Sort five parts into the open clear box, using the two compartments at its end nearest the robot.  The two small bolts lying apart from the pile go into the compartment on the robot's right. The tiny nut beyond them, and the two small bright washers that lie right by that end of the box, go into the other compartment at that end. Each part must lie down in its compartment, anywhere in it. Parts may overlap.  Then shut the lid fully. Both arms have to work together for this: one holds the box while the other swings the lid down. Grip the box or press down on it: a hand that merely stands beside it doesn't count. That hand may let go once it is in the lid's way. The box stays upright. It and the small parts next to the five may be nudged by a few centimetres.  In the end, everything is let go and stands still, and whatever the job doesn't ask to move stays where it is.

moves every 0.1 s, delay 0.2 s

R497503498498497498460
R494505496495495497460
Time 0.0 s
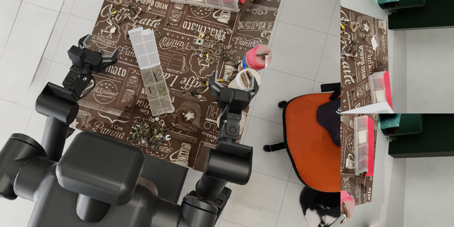C584 R550707307518526595598499482107e524739195 L442738345545524586589498454107e387738219

R488511491490490493460
R484511489487486491460e547486496
R482514487485483489460e555481498
R487513486485483487461
R483515485484482487476
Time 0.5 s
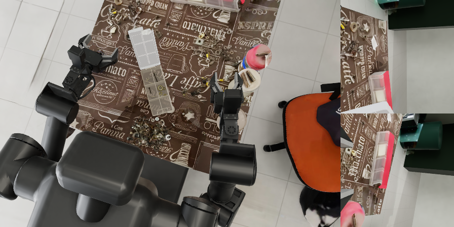C584 R543713303504540591599489500049e538734194 L442738345545524586589498454107e387738219

R483516485484482487489
R488516485483483486500e569440509
R488517485482482486500e559437517
R489517488483482486500
R487518489484482487500
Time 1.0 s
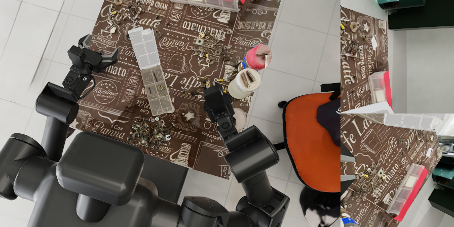C584 R532722295487566574589475538019e567715195 L442738345545524586589498454107e387738219

R485518488484481488500
R486519489484482488500e518450535
R484527487484482487500e509458539
R482534484484482487500
R479541483484481487500
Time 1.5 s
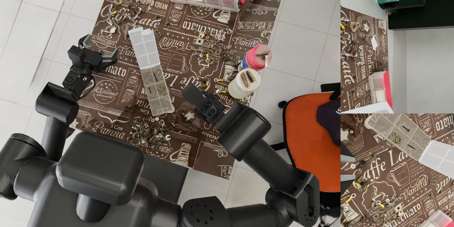C584 R524734288482587545566476571019e580692210 L442738345545524586589498454107e387738219

R478544484483481488500
R480546484483481488500
R482546485484481488500
R486538488487485490500
R490529491490489492500
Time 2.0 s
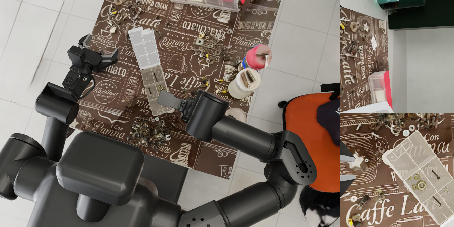C584 R513756279492599513535491593019e575683231 L442738345545524586589498454107e387738219

R495517496495494496500e487485522
R498509498498496498500e493483514
R503501503
hold
hold
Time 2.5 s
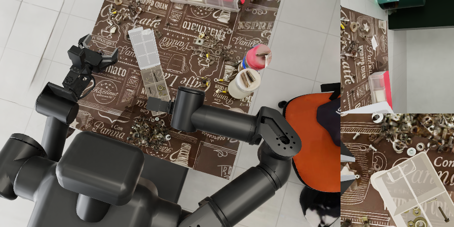C584 R509766276500600500521500598019e568678244 L442738345545524586589498454107e387738219

hold
R504509504
R508519506
R510523505
R509523504
R505521502e496501504
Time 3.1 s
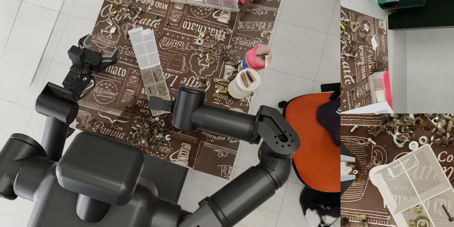C584 R511771278500600501521499598019e568678244 L442738345545524586589498454107e387738219

R502519498e495502505
R501511499
R501506500
R499505500
R500506499
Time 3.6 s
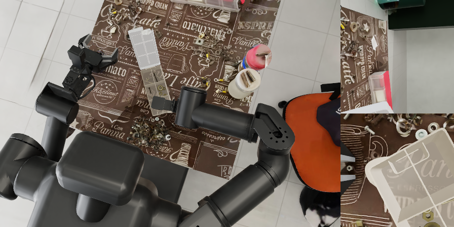C584 R513779279500600500521500598019e567679245 L442738345545524586589498454107e387738219

R500504499
R500502499
R500502499
R500502499
R500502499
R500502499
R500502499
R500502499
R500502499
R500502499
R500502499
R500502499
R500502499
R500502498499500500481
R500502498499500500481
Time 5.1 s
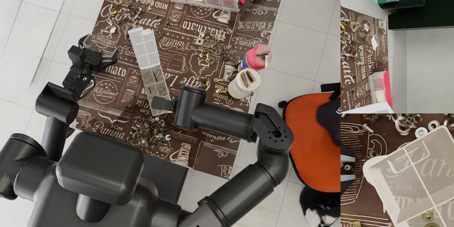C584 R513780279500600500521500598019e566679245 L442738345545524586589498454107e387738219

R501502499500500500489
R501502499500500500493
R500502499500500500493
R500502499500500500493
R501502499
R501502499
hold
R500502499
R500502499
R501502499
R501502499
R500502499
R500502499
R501493499
R501485499
R500471500
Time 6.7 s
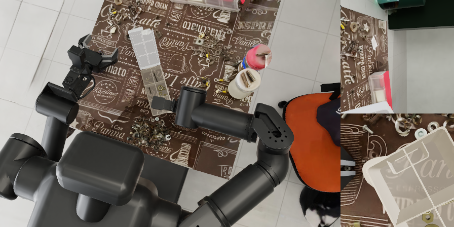C584 R513780279500600500521500598007e566679246 L442738345545524586589498454107e387738219

R500462502
R484465508501490500493
R469473512501480500493
R453488514501475500493
R448500515501475499493
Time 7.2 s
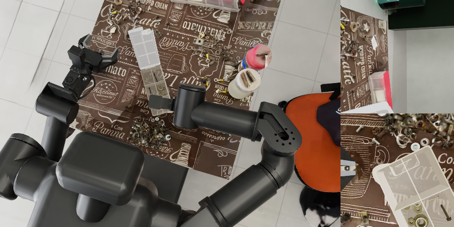C584 R509766279500600499512501599007e565671248 L442738345545524586589498454107e387738219

R452505513501479499493
R460505511500483499493
R476503507500489500493
R487501504500494500493
R497501502
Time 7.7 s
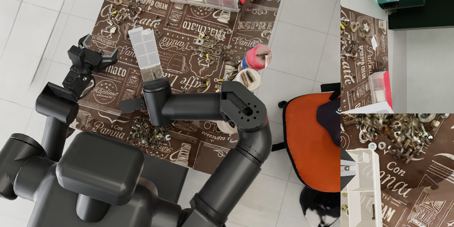C584 R486766285500600500476500597007e549665262 L442738345545524586589498454107e387738219

R498500501
hold
hold
R500507501
R499513502
R499520500
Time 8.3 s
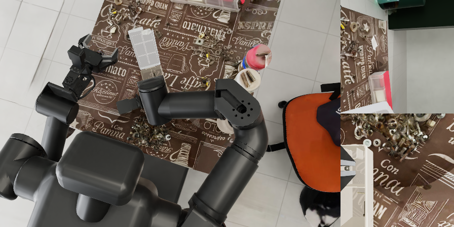C584 R484766286500600500473500596007e546665263 L442738345545524586589498454107e387738219

R499522498
R500518498
R500513498e502516498
R500507499500499500514e503514497
R499504497
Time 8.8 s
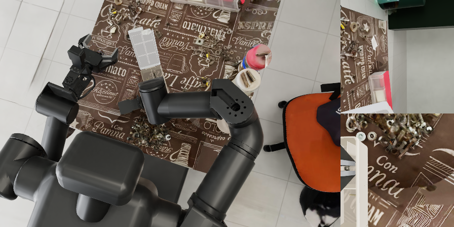C584 R484774287500600500473500596007e544670264 L442738345545524586589498454107e387738219

R499501498
R499501499500500500494
R499501499500500500491
R499500499500500500493
hold
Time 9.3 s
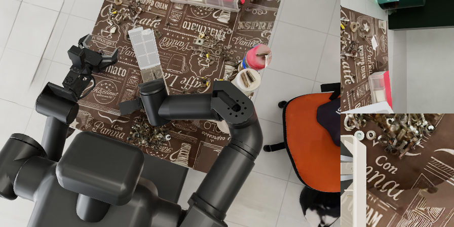C584 R485776287501600500472500596015e545673263 L442738345545524586589498454107e387738219

hold
hold
R499488500
R499477500
R508469493501496501500
R517468484501491501500
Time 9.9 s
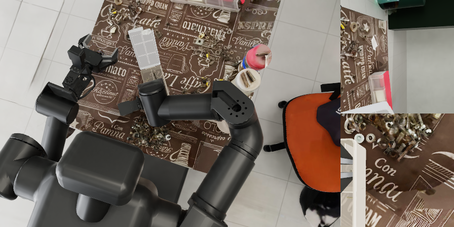C584 R484773286501600499472501596011e546671263 L442738345545524586589498454107e387738219

R532481469500488500506
R542494460501487499506
R546501454500487499505e539482468
R545501454499487499500e536481465
R535511464499491499500
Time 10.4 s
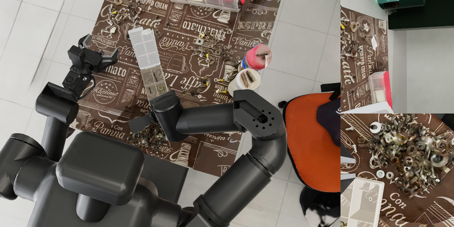C584 R496764273499600501454499589015e558659255 L442738345545524586589498454107e387738219

R525520475499493499500
R512522487499495499500
R506521495
R501513499
R501505497
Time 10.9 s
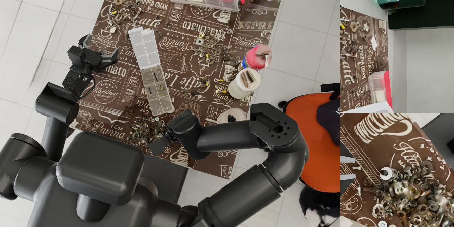C584 R508771260500600500442500581016e566657247 L442738345545524586589498454107e387738219

hold
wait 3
R500506500
R500511500
R501515499
R501515499
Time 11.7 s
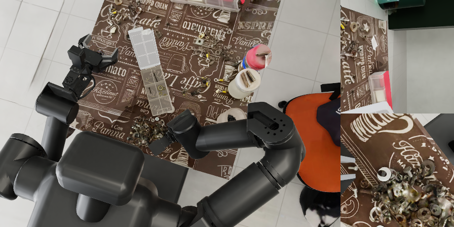C584 R508774260500600500442500581016e565659248 L442738345545524586589498454107e387738219

R500511499
R499506499
R500504499
R500503500
R500503499500500500483
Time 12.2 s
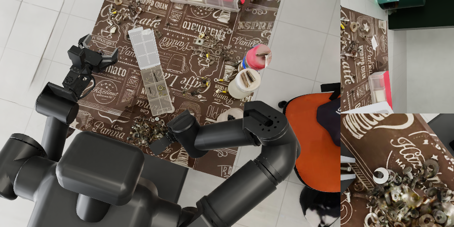C584 R508779260500600500442500581016e564663250 L442738345545524586589498454107e387738219

R500502499500499500483
R500501499500500500490
R501501499500500500494
R501501499500500500494
R501501499499500500494
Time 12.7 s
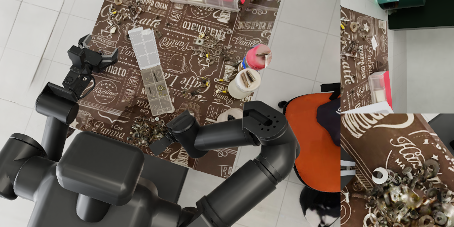C584 R508780260500600501441500581006e564663250 L442738345545524586589498454107e387738219

R500492500
R500484501500502500494
R497469508501505500494
R495459513501507500494
R487466532502510501494
R481479546501514501494
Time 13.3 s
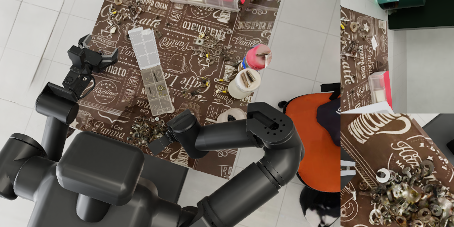C584 R508772260501600499445502584006e565660249 L442738345545524586589498454107e387738219

R477493554501514500494
R475502553501513500494
R478506542500511501494
R482505534500509501494
R489503520500506500494
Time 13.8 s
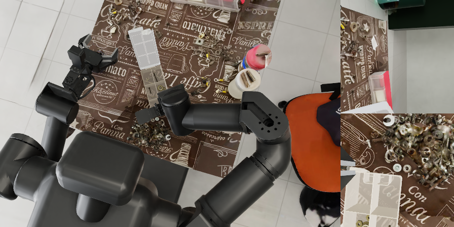C584 R499765282501600500465500594006e560661254 L442738345545524586589498454107e387738219

R493502511e495509503
R497501503e500507500
hold
hold
hold
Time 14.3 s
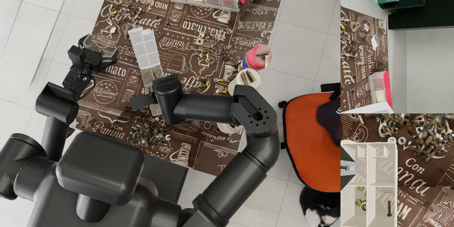C584 R495766290501600500472500596006e555666258 L442738345545524586589498454107e387738219

hold
R500507500
R500514500500501500494
R500520499
R500522498
R500518498
R500513498
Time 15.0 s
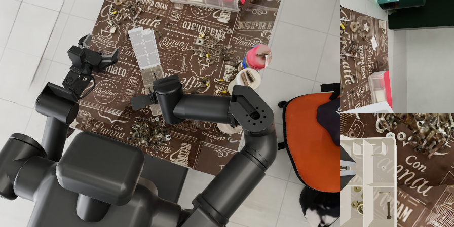C584 R496772290501600500473500596006e554669258 L442738345545524586589498454107e387738219

R499507499500500500514
R499503499
hold
R500501500500500500494
R500501500500500500491
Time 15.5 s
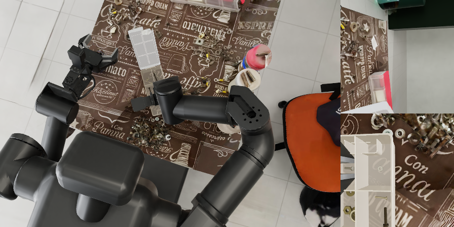C584 R495776290501600500473500596016e553673258 L442738345545524586589498454107e387738219

R500501500500500500493
hold
hold
hold
R498493503
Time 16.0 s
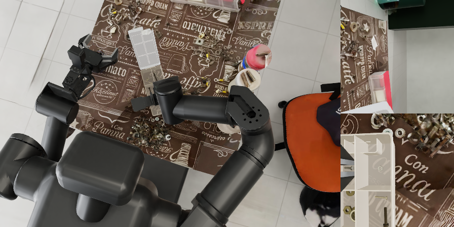C584 R496776290501600500473500596009e553672258 L442738345545524586589498454107e387738219

R495485506
R494483512
R494486514
R495493516
R495496518
R496498517
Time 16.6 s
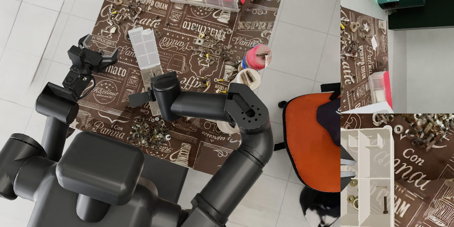C584 R493772293501600499473501596009e552670260 L442738345545524586589498454107e387738219

R496498515
R498496508
R499495502e503502498
R500496500e504503497
hold
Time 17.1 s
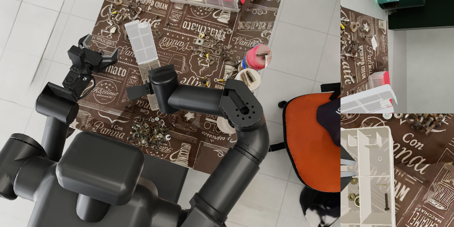C584 R492771299501600500473500596009e549670261 L442738345545524586589498454107e387738219

hold
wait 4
R500490499500498500500
R501480499500497500500
R508481484501492500514
R516489467501488500514
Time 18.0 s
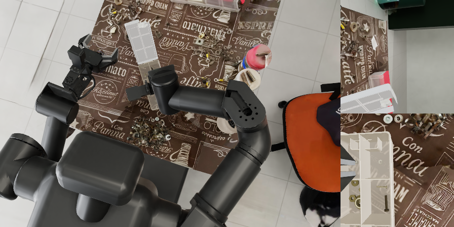C584 R492768298501600499472501596009e551669260 L442738345545524586589498454107e387738219

R522497453499487500511
R523499452500487500500
R522502454500487500500
R521504455499487499500
R515513470500492499500e513502488
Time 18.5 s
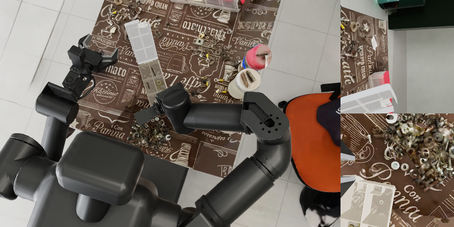C584 R499765280500600500452499588022e561662253 L442738345545524586589498454107e387738219

R509521483500495500500e505511495
R504522491
R503518496499498499500
R500510499
R500504499
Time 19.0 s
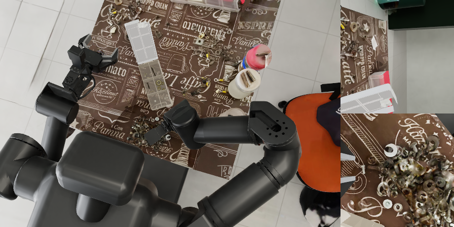C584 R504772269500600501442500582022e566663248 L442738345545524586589498454107e387738219

hold
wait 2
R500506500
R500511500
R499514499
R499515499
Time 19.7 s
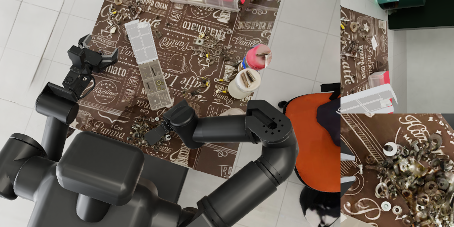C584 R504774269501600501441500581022e565664249 L442738345545524586589498454107e387738219

R499511499
R500506498
R500503499
R500503500
R500503499500500500477
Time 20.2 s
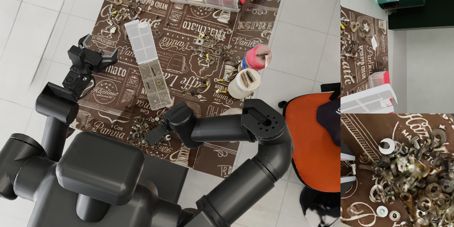C584 R504779269501600500441500581022e563668251 L442738345545524586589498454107e387738219

R500502499500500500477
R500501499499500500486
R500501499499500500486
R500501499500500500486
hold
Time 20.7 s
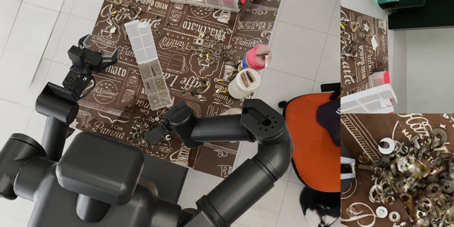C584 R504780269501600500441500581014e563668251 L442738345545524586589498454107e387738219

hold
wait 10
R500491500499501500490
R499481501499502500490
R495463513501506501490
R491452522502509501490
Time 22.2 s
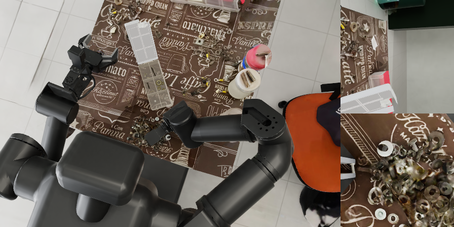C584 R504778268501600499442501581014e563667251 L442738345545524586589498454107e387738219

R482466542502513500490
R475487556502517500490
R474501555501516501490
R476505545500513501490
R484503529500508501490
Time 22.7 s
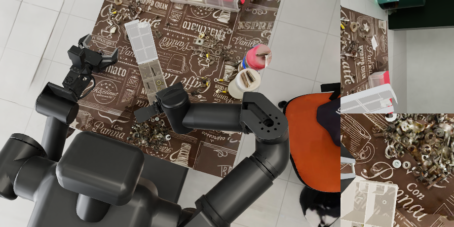C584 R498765285501600500461501592014e560665254 L442738345545524586589498454107e387738219

R490501516500504501490
R496500506
R498500502
hold
hold
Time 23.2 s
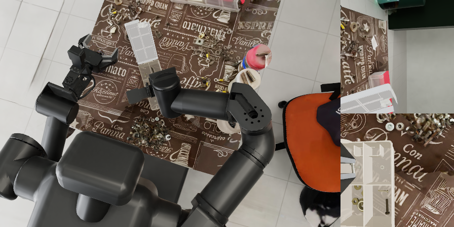C584 R492767296500600500471500596014e552670259 L442738345545524586589498454107e387738219

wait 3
R500508500
R500517499500499500490
R500520497
R500518497
R500510499500500500514
R500505499
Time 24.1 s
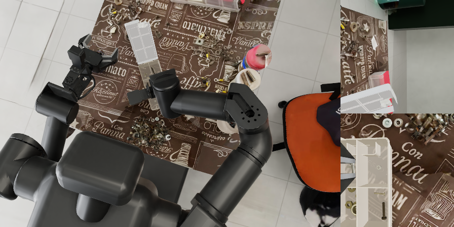C584 R492772296500600500470500595014e552673259 L442738345545524586589498454107e387738219

R500501500
R501501501500499500494
R501500501500499499491
R501500500500500499493
hold
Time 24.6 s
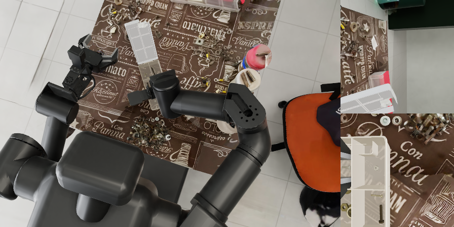C584 R492774295500600499470500595022e551674259 L442738345545524586589498454107e387738219

hold
hold
R500487501
R500475501
R494471486503506494508
R489474469504513488508
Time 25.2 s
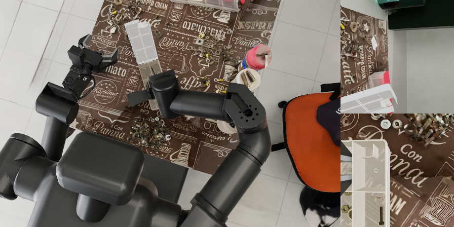C584 R492772295500600499470501595018e550674260 L442738345545524586589498454107e387738219

R475485450502512487500
R467491444501511489495
R478501461500507493494
R488505478503508493495e453479518
R489512479503508492500e455493514
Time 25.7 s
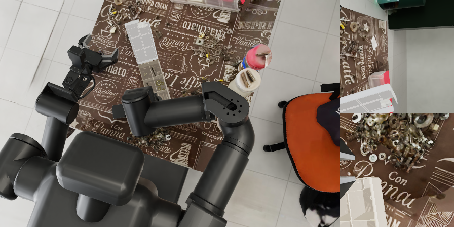C584 R487765279518598500487502599022e539676266 L442738345545524586589498454107e387738219

R491519484502506494500e467507508
R495523491501503496500e480517502
R498516496
R500506498
hold
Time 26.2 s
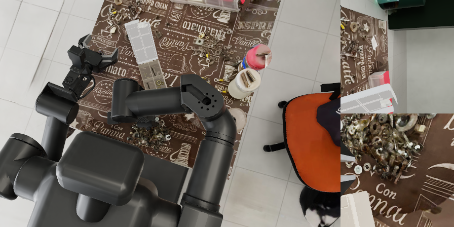C584 R484772273525597502495500600019e526676269 L442738345545524586589498454107e387738219

hold
hold
R499505500
R499510500
R500514498
R500514498
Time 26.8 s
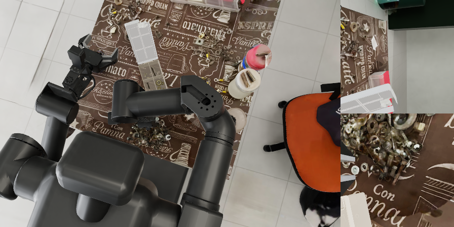C584 R483774273525597502495500600019e526678269 L442738345545524586589498454107e387738219

R500510498
R500507498
R501505499
R501505499
R501503499
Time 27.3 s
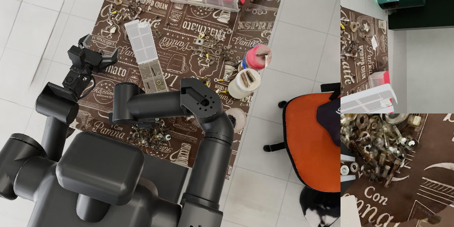C584 R483778273525597501495500600019e526683268 L442738345545524586589498454107e387738219

R501502498
R501502498500500500480
R500502498500500500480
R500502500500500500486
R501502500500500500486
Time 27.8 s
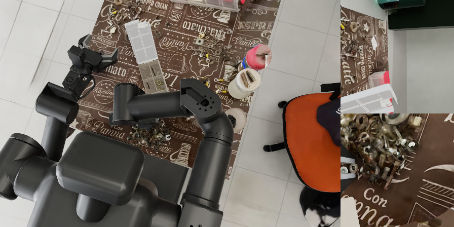C584 R483779272525597501495500600014e526683268 L442738345545524586589498454107e387738219

R501502500500500500486
R500502500
R501502500
R501502500
R500502500
R501502500
R501502500
R500502500
R501502500
R501502500
R500502500
R500494500
R501485500
R501470502
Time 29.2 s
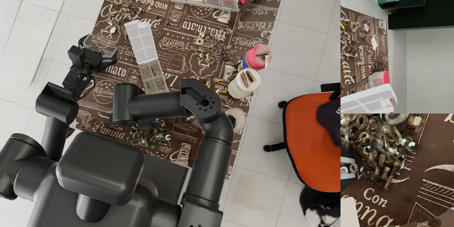C584 R483779272525597501495500600014e526682268 L442738345545524586589498454107e387738219

R500461504501499501490
R500469524500492508490
R501482541499486514490e530437495
R506492549498482515490e533445491
R513496551499483513490e531466489
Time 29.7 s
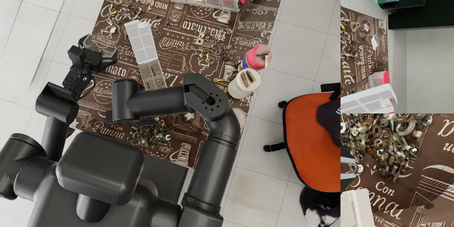C584 R481767276517598500490502599014e529670269 L442738345545524586589498454107e387738219

R514501534500491507490
R509503519500496503490
R503501507
R503500504e505504498
R502499501e505505499
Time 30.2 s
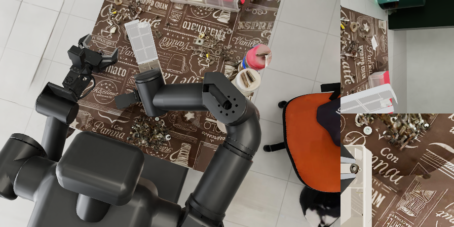C584 R483767292500600500470500595014e539658266 L442738345545524586589498454107e387738219

hold
hold
hold
hold
R500510499500501500490
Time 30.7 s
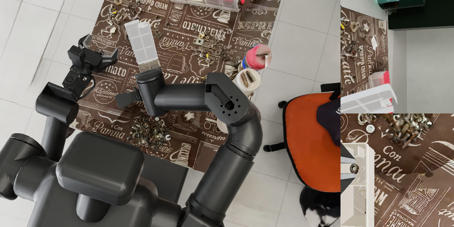C584 R483766293501600500470500595014e540659266 L442738345545524586589498454107e387738219

R499519499500502500490
R499521498
R500519498e503523499
R500511500499500500514e506519498
R499505497
hold
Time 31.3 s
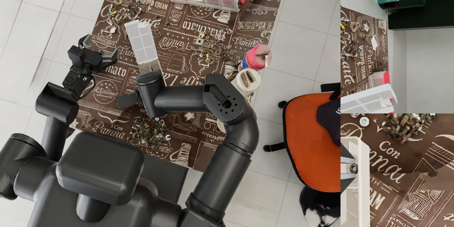C584 R483773293501600500471500596014e540665266 L442738345545524586589498454107e387738219

R500500501501500500494
R500500501501500500491
R500500500500500500493
hold
hold
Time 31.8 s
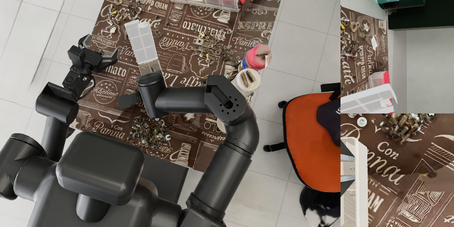C584 R483774292501600500471500596019e541667266 L442738345545524586589498454107e387738219

hold
R500490500
R500479500
R500473499501511500500
R501474496501523500500e512515494
R498484491500528501505e510536493
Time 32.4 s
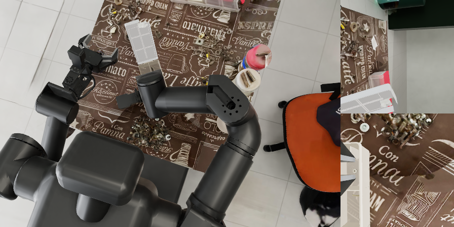C584 R484769292501600499474501597018e542667265 L442738345545524586589498454107e387738219

R495495486499530502505
R495501483499530502500
R495502480499531503500
R498499483500534502500
R500498482500539501500
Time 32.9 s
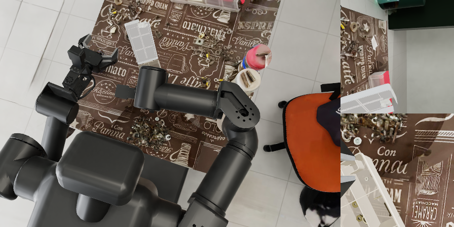C584 R484764287501600500521499598022e545681262 L442738345545524586589498454107e387738219

R502497480499544500500e521485492
R508497480498548498500e527484488
R515498485499548495500e529491484
R516501485498541495500e528501481
R509514487498520498500
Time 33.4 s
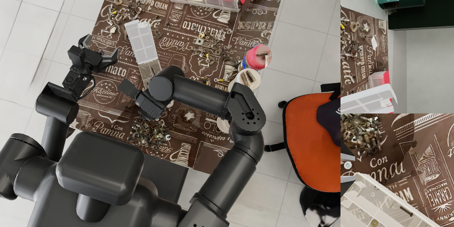C584 R481764279497600501569501573022e550682259 L442738345545524586589498454107e387738219

R502524491499506500500
R500525493
R500521496
R500512498
R500504499
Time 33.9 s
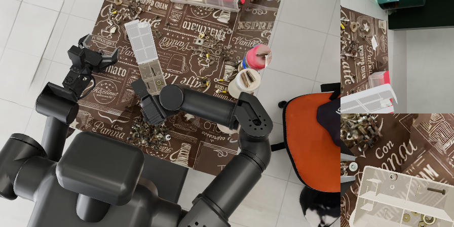C584 R484771276500600500586500551022e555686254 L442738345545524586589498454107e387738219

hold
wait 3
R498511498
R497521497
R498518496
R499509497
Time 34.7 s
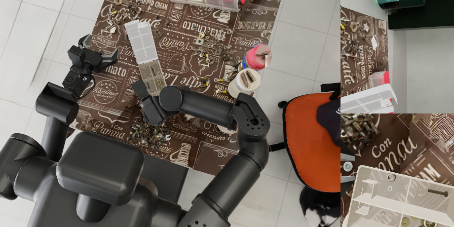C584 R484776276500600500586500551022e554688253 L442738345545524586589498454107e387738219

R500505500
R500505499
R500503499
R500501498
R500502498500500500478
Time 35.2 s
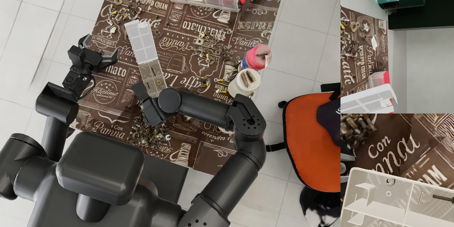C584 R484780275500600500586500551022e553690253 L442738345545524586589498454107e387738219

R500502498500500500478
R501502499500500500485
R501502499500500500486
R501502499500500500485
R501502499
R501502499
R501502499
R501502499
R501502499
R501502499
R501502499
R501502499
R501502499
R501502499
R501493499
R501483499
R500470501500497500490
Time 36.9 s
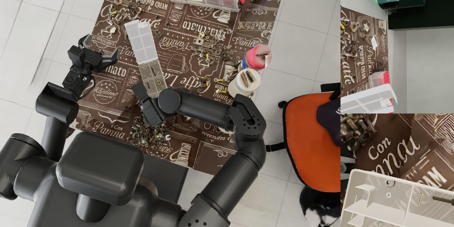C584 R483779275500600500586500551015e553690253 L442738345545524586589498454107e387738219

R500461503501495500490
R500467509502483500490
R500477513502471500490
R499488518501467499490
R498495520501467500490
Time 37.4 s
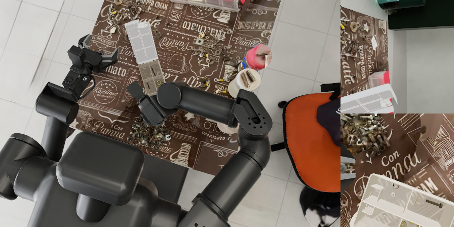C584 R484766274500600499575501566015e553683256 L442738345545524586589498454107e387738219

R496499520501467500490
R494501517500468501490
R491501515499467502490e491465512
R495501518500462500490e493439515
R501499522501457498490e491433514
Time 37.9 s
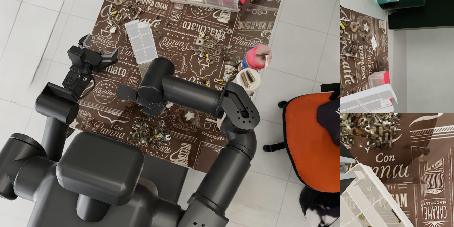C584 R483766283499600499531501595015e544682262 L442738345545524586589498454107e387738219

R506499520501455497490e490442509
R510500513501466496490e494462504
R512500507501483496490
R503500504500493499490
R501500503500496499490
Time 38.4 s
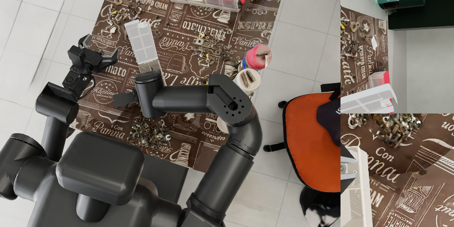C584 R481766291499600500476500597015e541663265 L442738345545524586589498454107e387738219

R501500502
Re503505499
Re504505499
R499501498
hold
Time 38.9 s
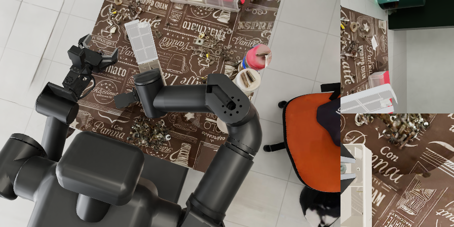C584 R482766292501600500470500596015e541662266 L442738345545524586589498454107e387738219

hold
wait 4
R500508501
R500517502500501500490
R501520501
R500518499e501521499
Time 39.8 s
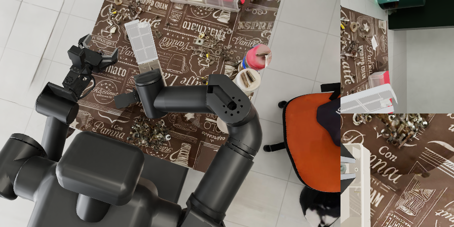C584 R482768292500600500471500596015e541664265 L442738345545524586589498454107e387738219

R500510499500500500514e503517498
R499505497
hold
R500500501500500500494
R500500501500500500491
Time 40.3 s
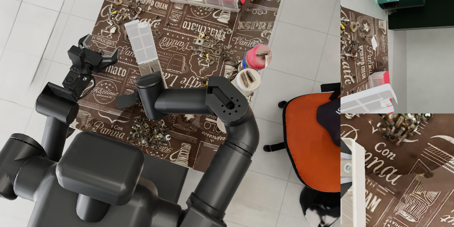C584 R482774292500600500471500596025e541670265 L442738345545524586589498454107e387738219

R500500501500500500493
hold
hold
hold
hold
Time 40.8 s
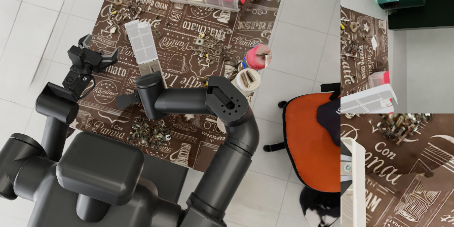C584 R482774292500600500472500596019e541669266 L442738345545524586589498454107e387738219

Re493488504
Re485475507
R503498503e480468508
R504498505e478468507
R504498504e476469505
R505498504e480476503
R505498504
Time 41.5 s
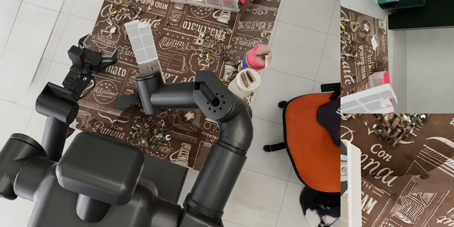C584 R481774291499600499472501596019e534659268 L442738345545524586589498454107e387738219

R504499503
R502500502
R501500501
hold
hold
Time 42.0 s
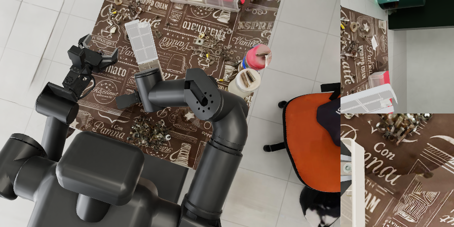C584 R482774292500600500471500596019e530654269 L442738345545524586589498454107e387738220

hold
R500488500 L503503505499505501460
R501477500 L505506510498509502460
R502471502502505502500e524493492 L503507516498511503460e471496535
R504471501503511504500e534500489 L504507518498512504460e468494539
R501484498504521509500 L503508519498512505460
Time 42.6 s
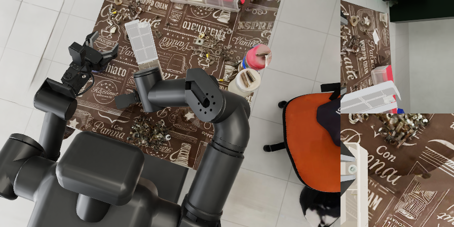C584 R482769292500600500473500596019e532652267 L444740347552526581584498446075e384737225

R499495498505527512500 L507507517498513504460
R502501496505529513500 L507507517498513504460
R501501496505529513500 L507507517498513504472
R502502496505529513500 L509505517498513503488
R503503497505529513500 L511504516498512503500
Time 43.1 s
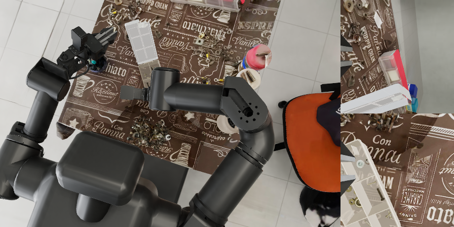C584 R484763293487598513515489598019e550659261 L447745355568534565570500428007e375734242

R504504496505529513500 L513502515499507502500
R504504495505529512500 L515501513
R504504494504529512500 L518501509
R504505495504529513500 L520500507
R504505495504529512500 L520499507
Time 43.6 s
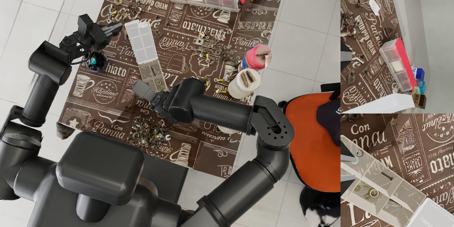C584 R486763293479591535565486575019e565673248 L453747361574538555560500420000e375732255

R504505493504528512500 L520499506
R502505493503522510500 L517499505
R503505493502517508500 L515499504
R501503496501510505500 L508500503
R501502496500505502500 L504500501
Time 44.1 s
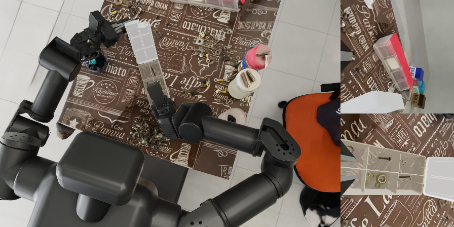C584 R488764292482583552593497537019e572686236 L462747364575537555559500420000e380732259

R500500499501503501500
R500500499501502501500
hold
hold
hold
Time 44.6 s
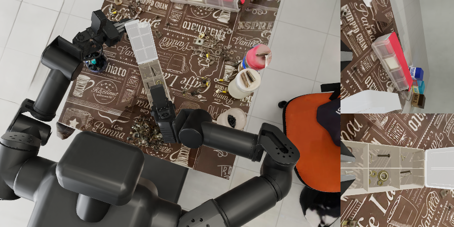C584 R488764292484582555596500529019e572689233 L464747364575537555559500420000e381732260

hold
R500506500
R500512499
R499515498
R498514497499499500500
R499508498499499500481
R500504498499499500481
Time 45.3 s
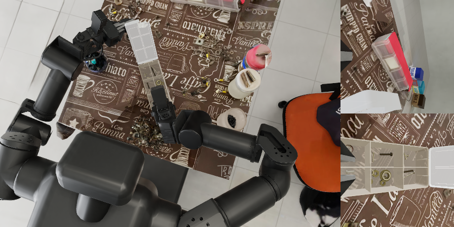C584 R488768291484582555596500529019e572691232 L464747364575537555559500420000e381732260

R499501499500500500489
hold
R500502499
R500503499
R500503499
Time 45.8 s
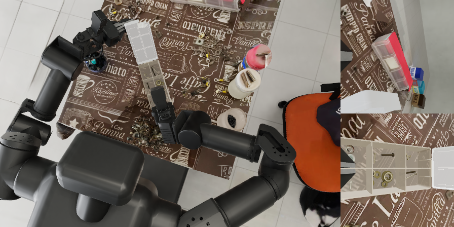C584 R488769291483582555596500529002e572692232 L464747364575537555559500420000e381732260

R500502499
R500502499
R500502499
R500502499
R500502499
R500502499
R500502499
R500502499
R500502499
R500502499
R501502499
R501502499
R501502499 L498496493
R501502499 L497493485500498500500
R501502499 L500485479500499500500
R501502499 L505480476499501501500
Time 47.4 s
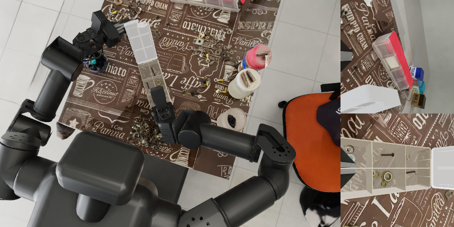C584 R488769291483582555596500529002e572692232 L463746363574538556560500420000e381733259

R501502499 L510473467498504503500
R501502499 L513470459497507504500
R501502499 L515474452498508505500
R501502499 L517480449498508505500
R501502499 L518490446498508505500
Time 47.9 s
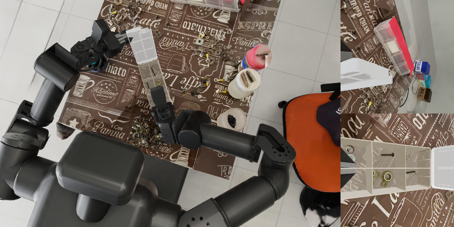C584 R488769291483582555596500529002e572692232 L467736347575544550556499417000e379733257

R501502499 L518496448498508505500
R501502499 L518506448497509505500
R501502499 L517511450497508505500
R501502499 L514517455497507506500
R501502499 L513518460497507505500
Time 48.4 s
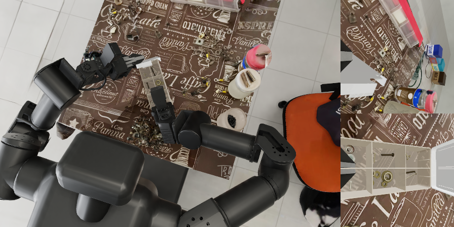C584 R488769291483582555596500529002e572692232 L475734322575554538545500411000e379734255

R501502499 L510518470498506504500
R501502499 L507518476498505504500e491497500
R501502499 L504514483499504503500e491496503
R501502499 L502511489499503502500
R501502499499499500514 L501508493500502502500
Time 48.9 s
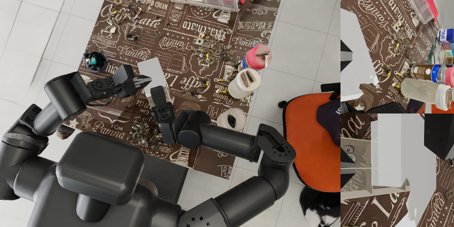C584 R488769291483582555596500529002e572692232 L480743306574561528536500407000e378734253

R501501499499499500512 L501507494
R502493495500500500510 L501505495499502501500
R503483492 L501506495
R512479489 L501507495500501501500
R520478489 L501508494500502502500
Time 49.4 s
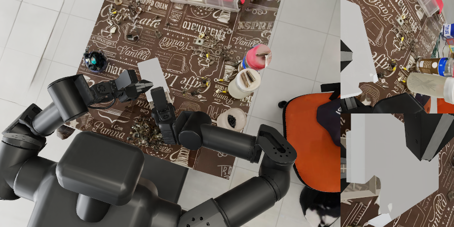C584 R488769289483582554595500530012e573691231 L481746302574563525533500405000e377733254

R530478487501501500540 L502511492499503502500e493495506
R535478485501500500540 L502513492499503502500e493495507
R528484489500500499536 L502517491499503503500
R518489495501501499518 L503520489499503504500
R506494499501500500507 L502521490499504504500
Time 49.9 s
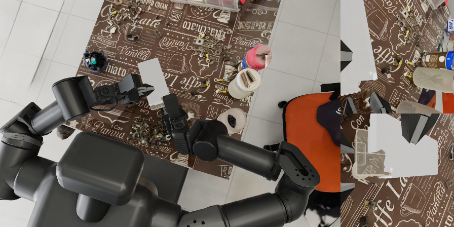C584 R500759282483582554595500530047e581683219 L482751299573565522529500404000e375732255

R503497500 L502521491499504503500
L501519494499503503500
L501517495499503502500
L501511497e495495507
L499509498500501502500
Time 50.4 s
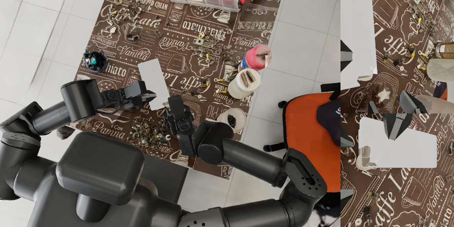C584 R503758281483582555595500530058e583680215 L483761295570569517524500403000e373731256

L499506500
L500504500
L499503499
L499504499500501500500
L499504499
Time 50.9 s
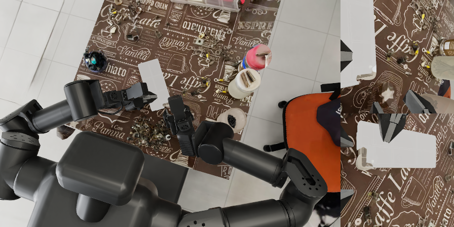C584 R503757281483582555595500530058e583680214 L484764294569570516522500403000e372730258

L498504499
L498504499
L498504499
L498504499
L498503499
L498503499
L498504499
L498504499
L498503499
L498503499
L498504499
L498504499
L497493499
L497482499
L483470500
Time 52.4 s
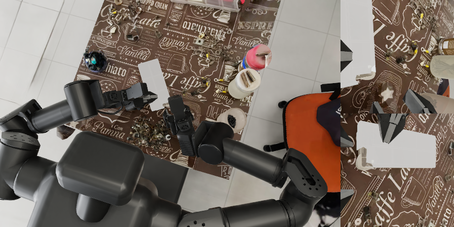C584 R503757281483582555595500530058e583680214 L484764294570570516522500402000e371729258

L470461501
L461468501501499500540
L462475500501499500540
L474485500501500500540e473483498
L484492500500500500533e480485502
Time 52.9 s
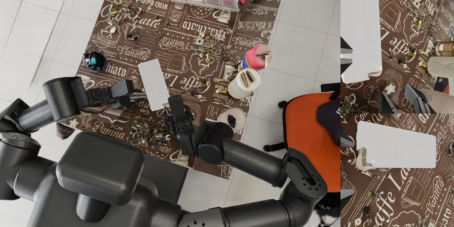C584 R503757281483582555595500530058e583680214 L472751293569571515521500402017e366726257

L492496502501500500521
L497497501501500500511
L500498499
L501498500
L501497500
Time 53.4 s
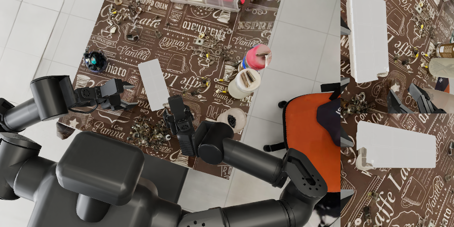C584 R503757281483582555595500530058e583680214 L466748293569571515521500402059e358721257

L501497500
L501498500
L501498500
L501498500
L501498500
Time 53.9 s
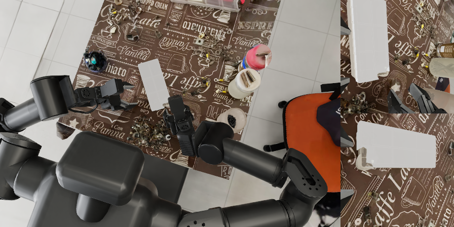C584 R503757281483582555595500530058e583680214 L466748293569571515521500402059e358721257

L501498500
L501498500
L501498500
L501498500
L501498500
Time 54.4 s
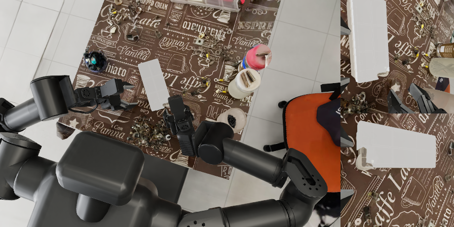C584 R503757281483582555595500530058e583680214 L466748293569571515521500402059e358721257

hold
hold
hold
hold
hold
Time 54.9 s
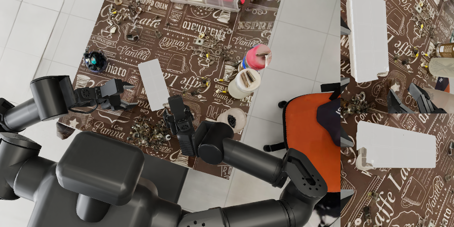C584 R503757281483582555595500530058e583680214 L466748293569571515521500402059e358721257

done
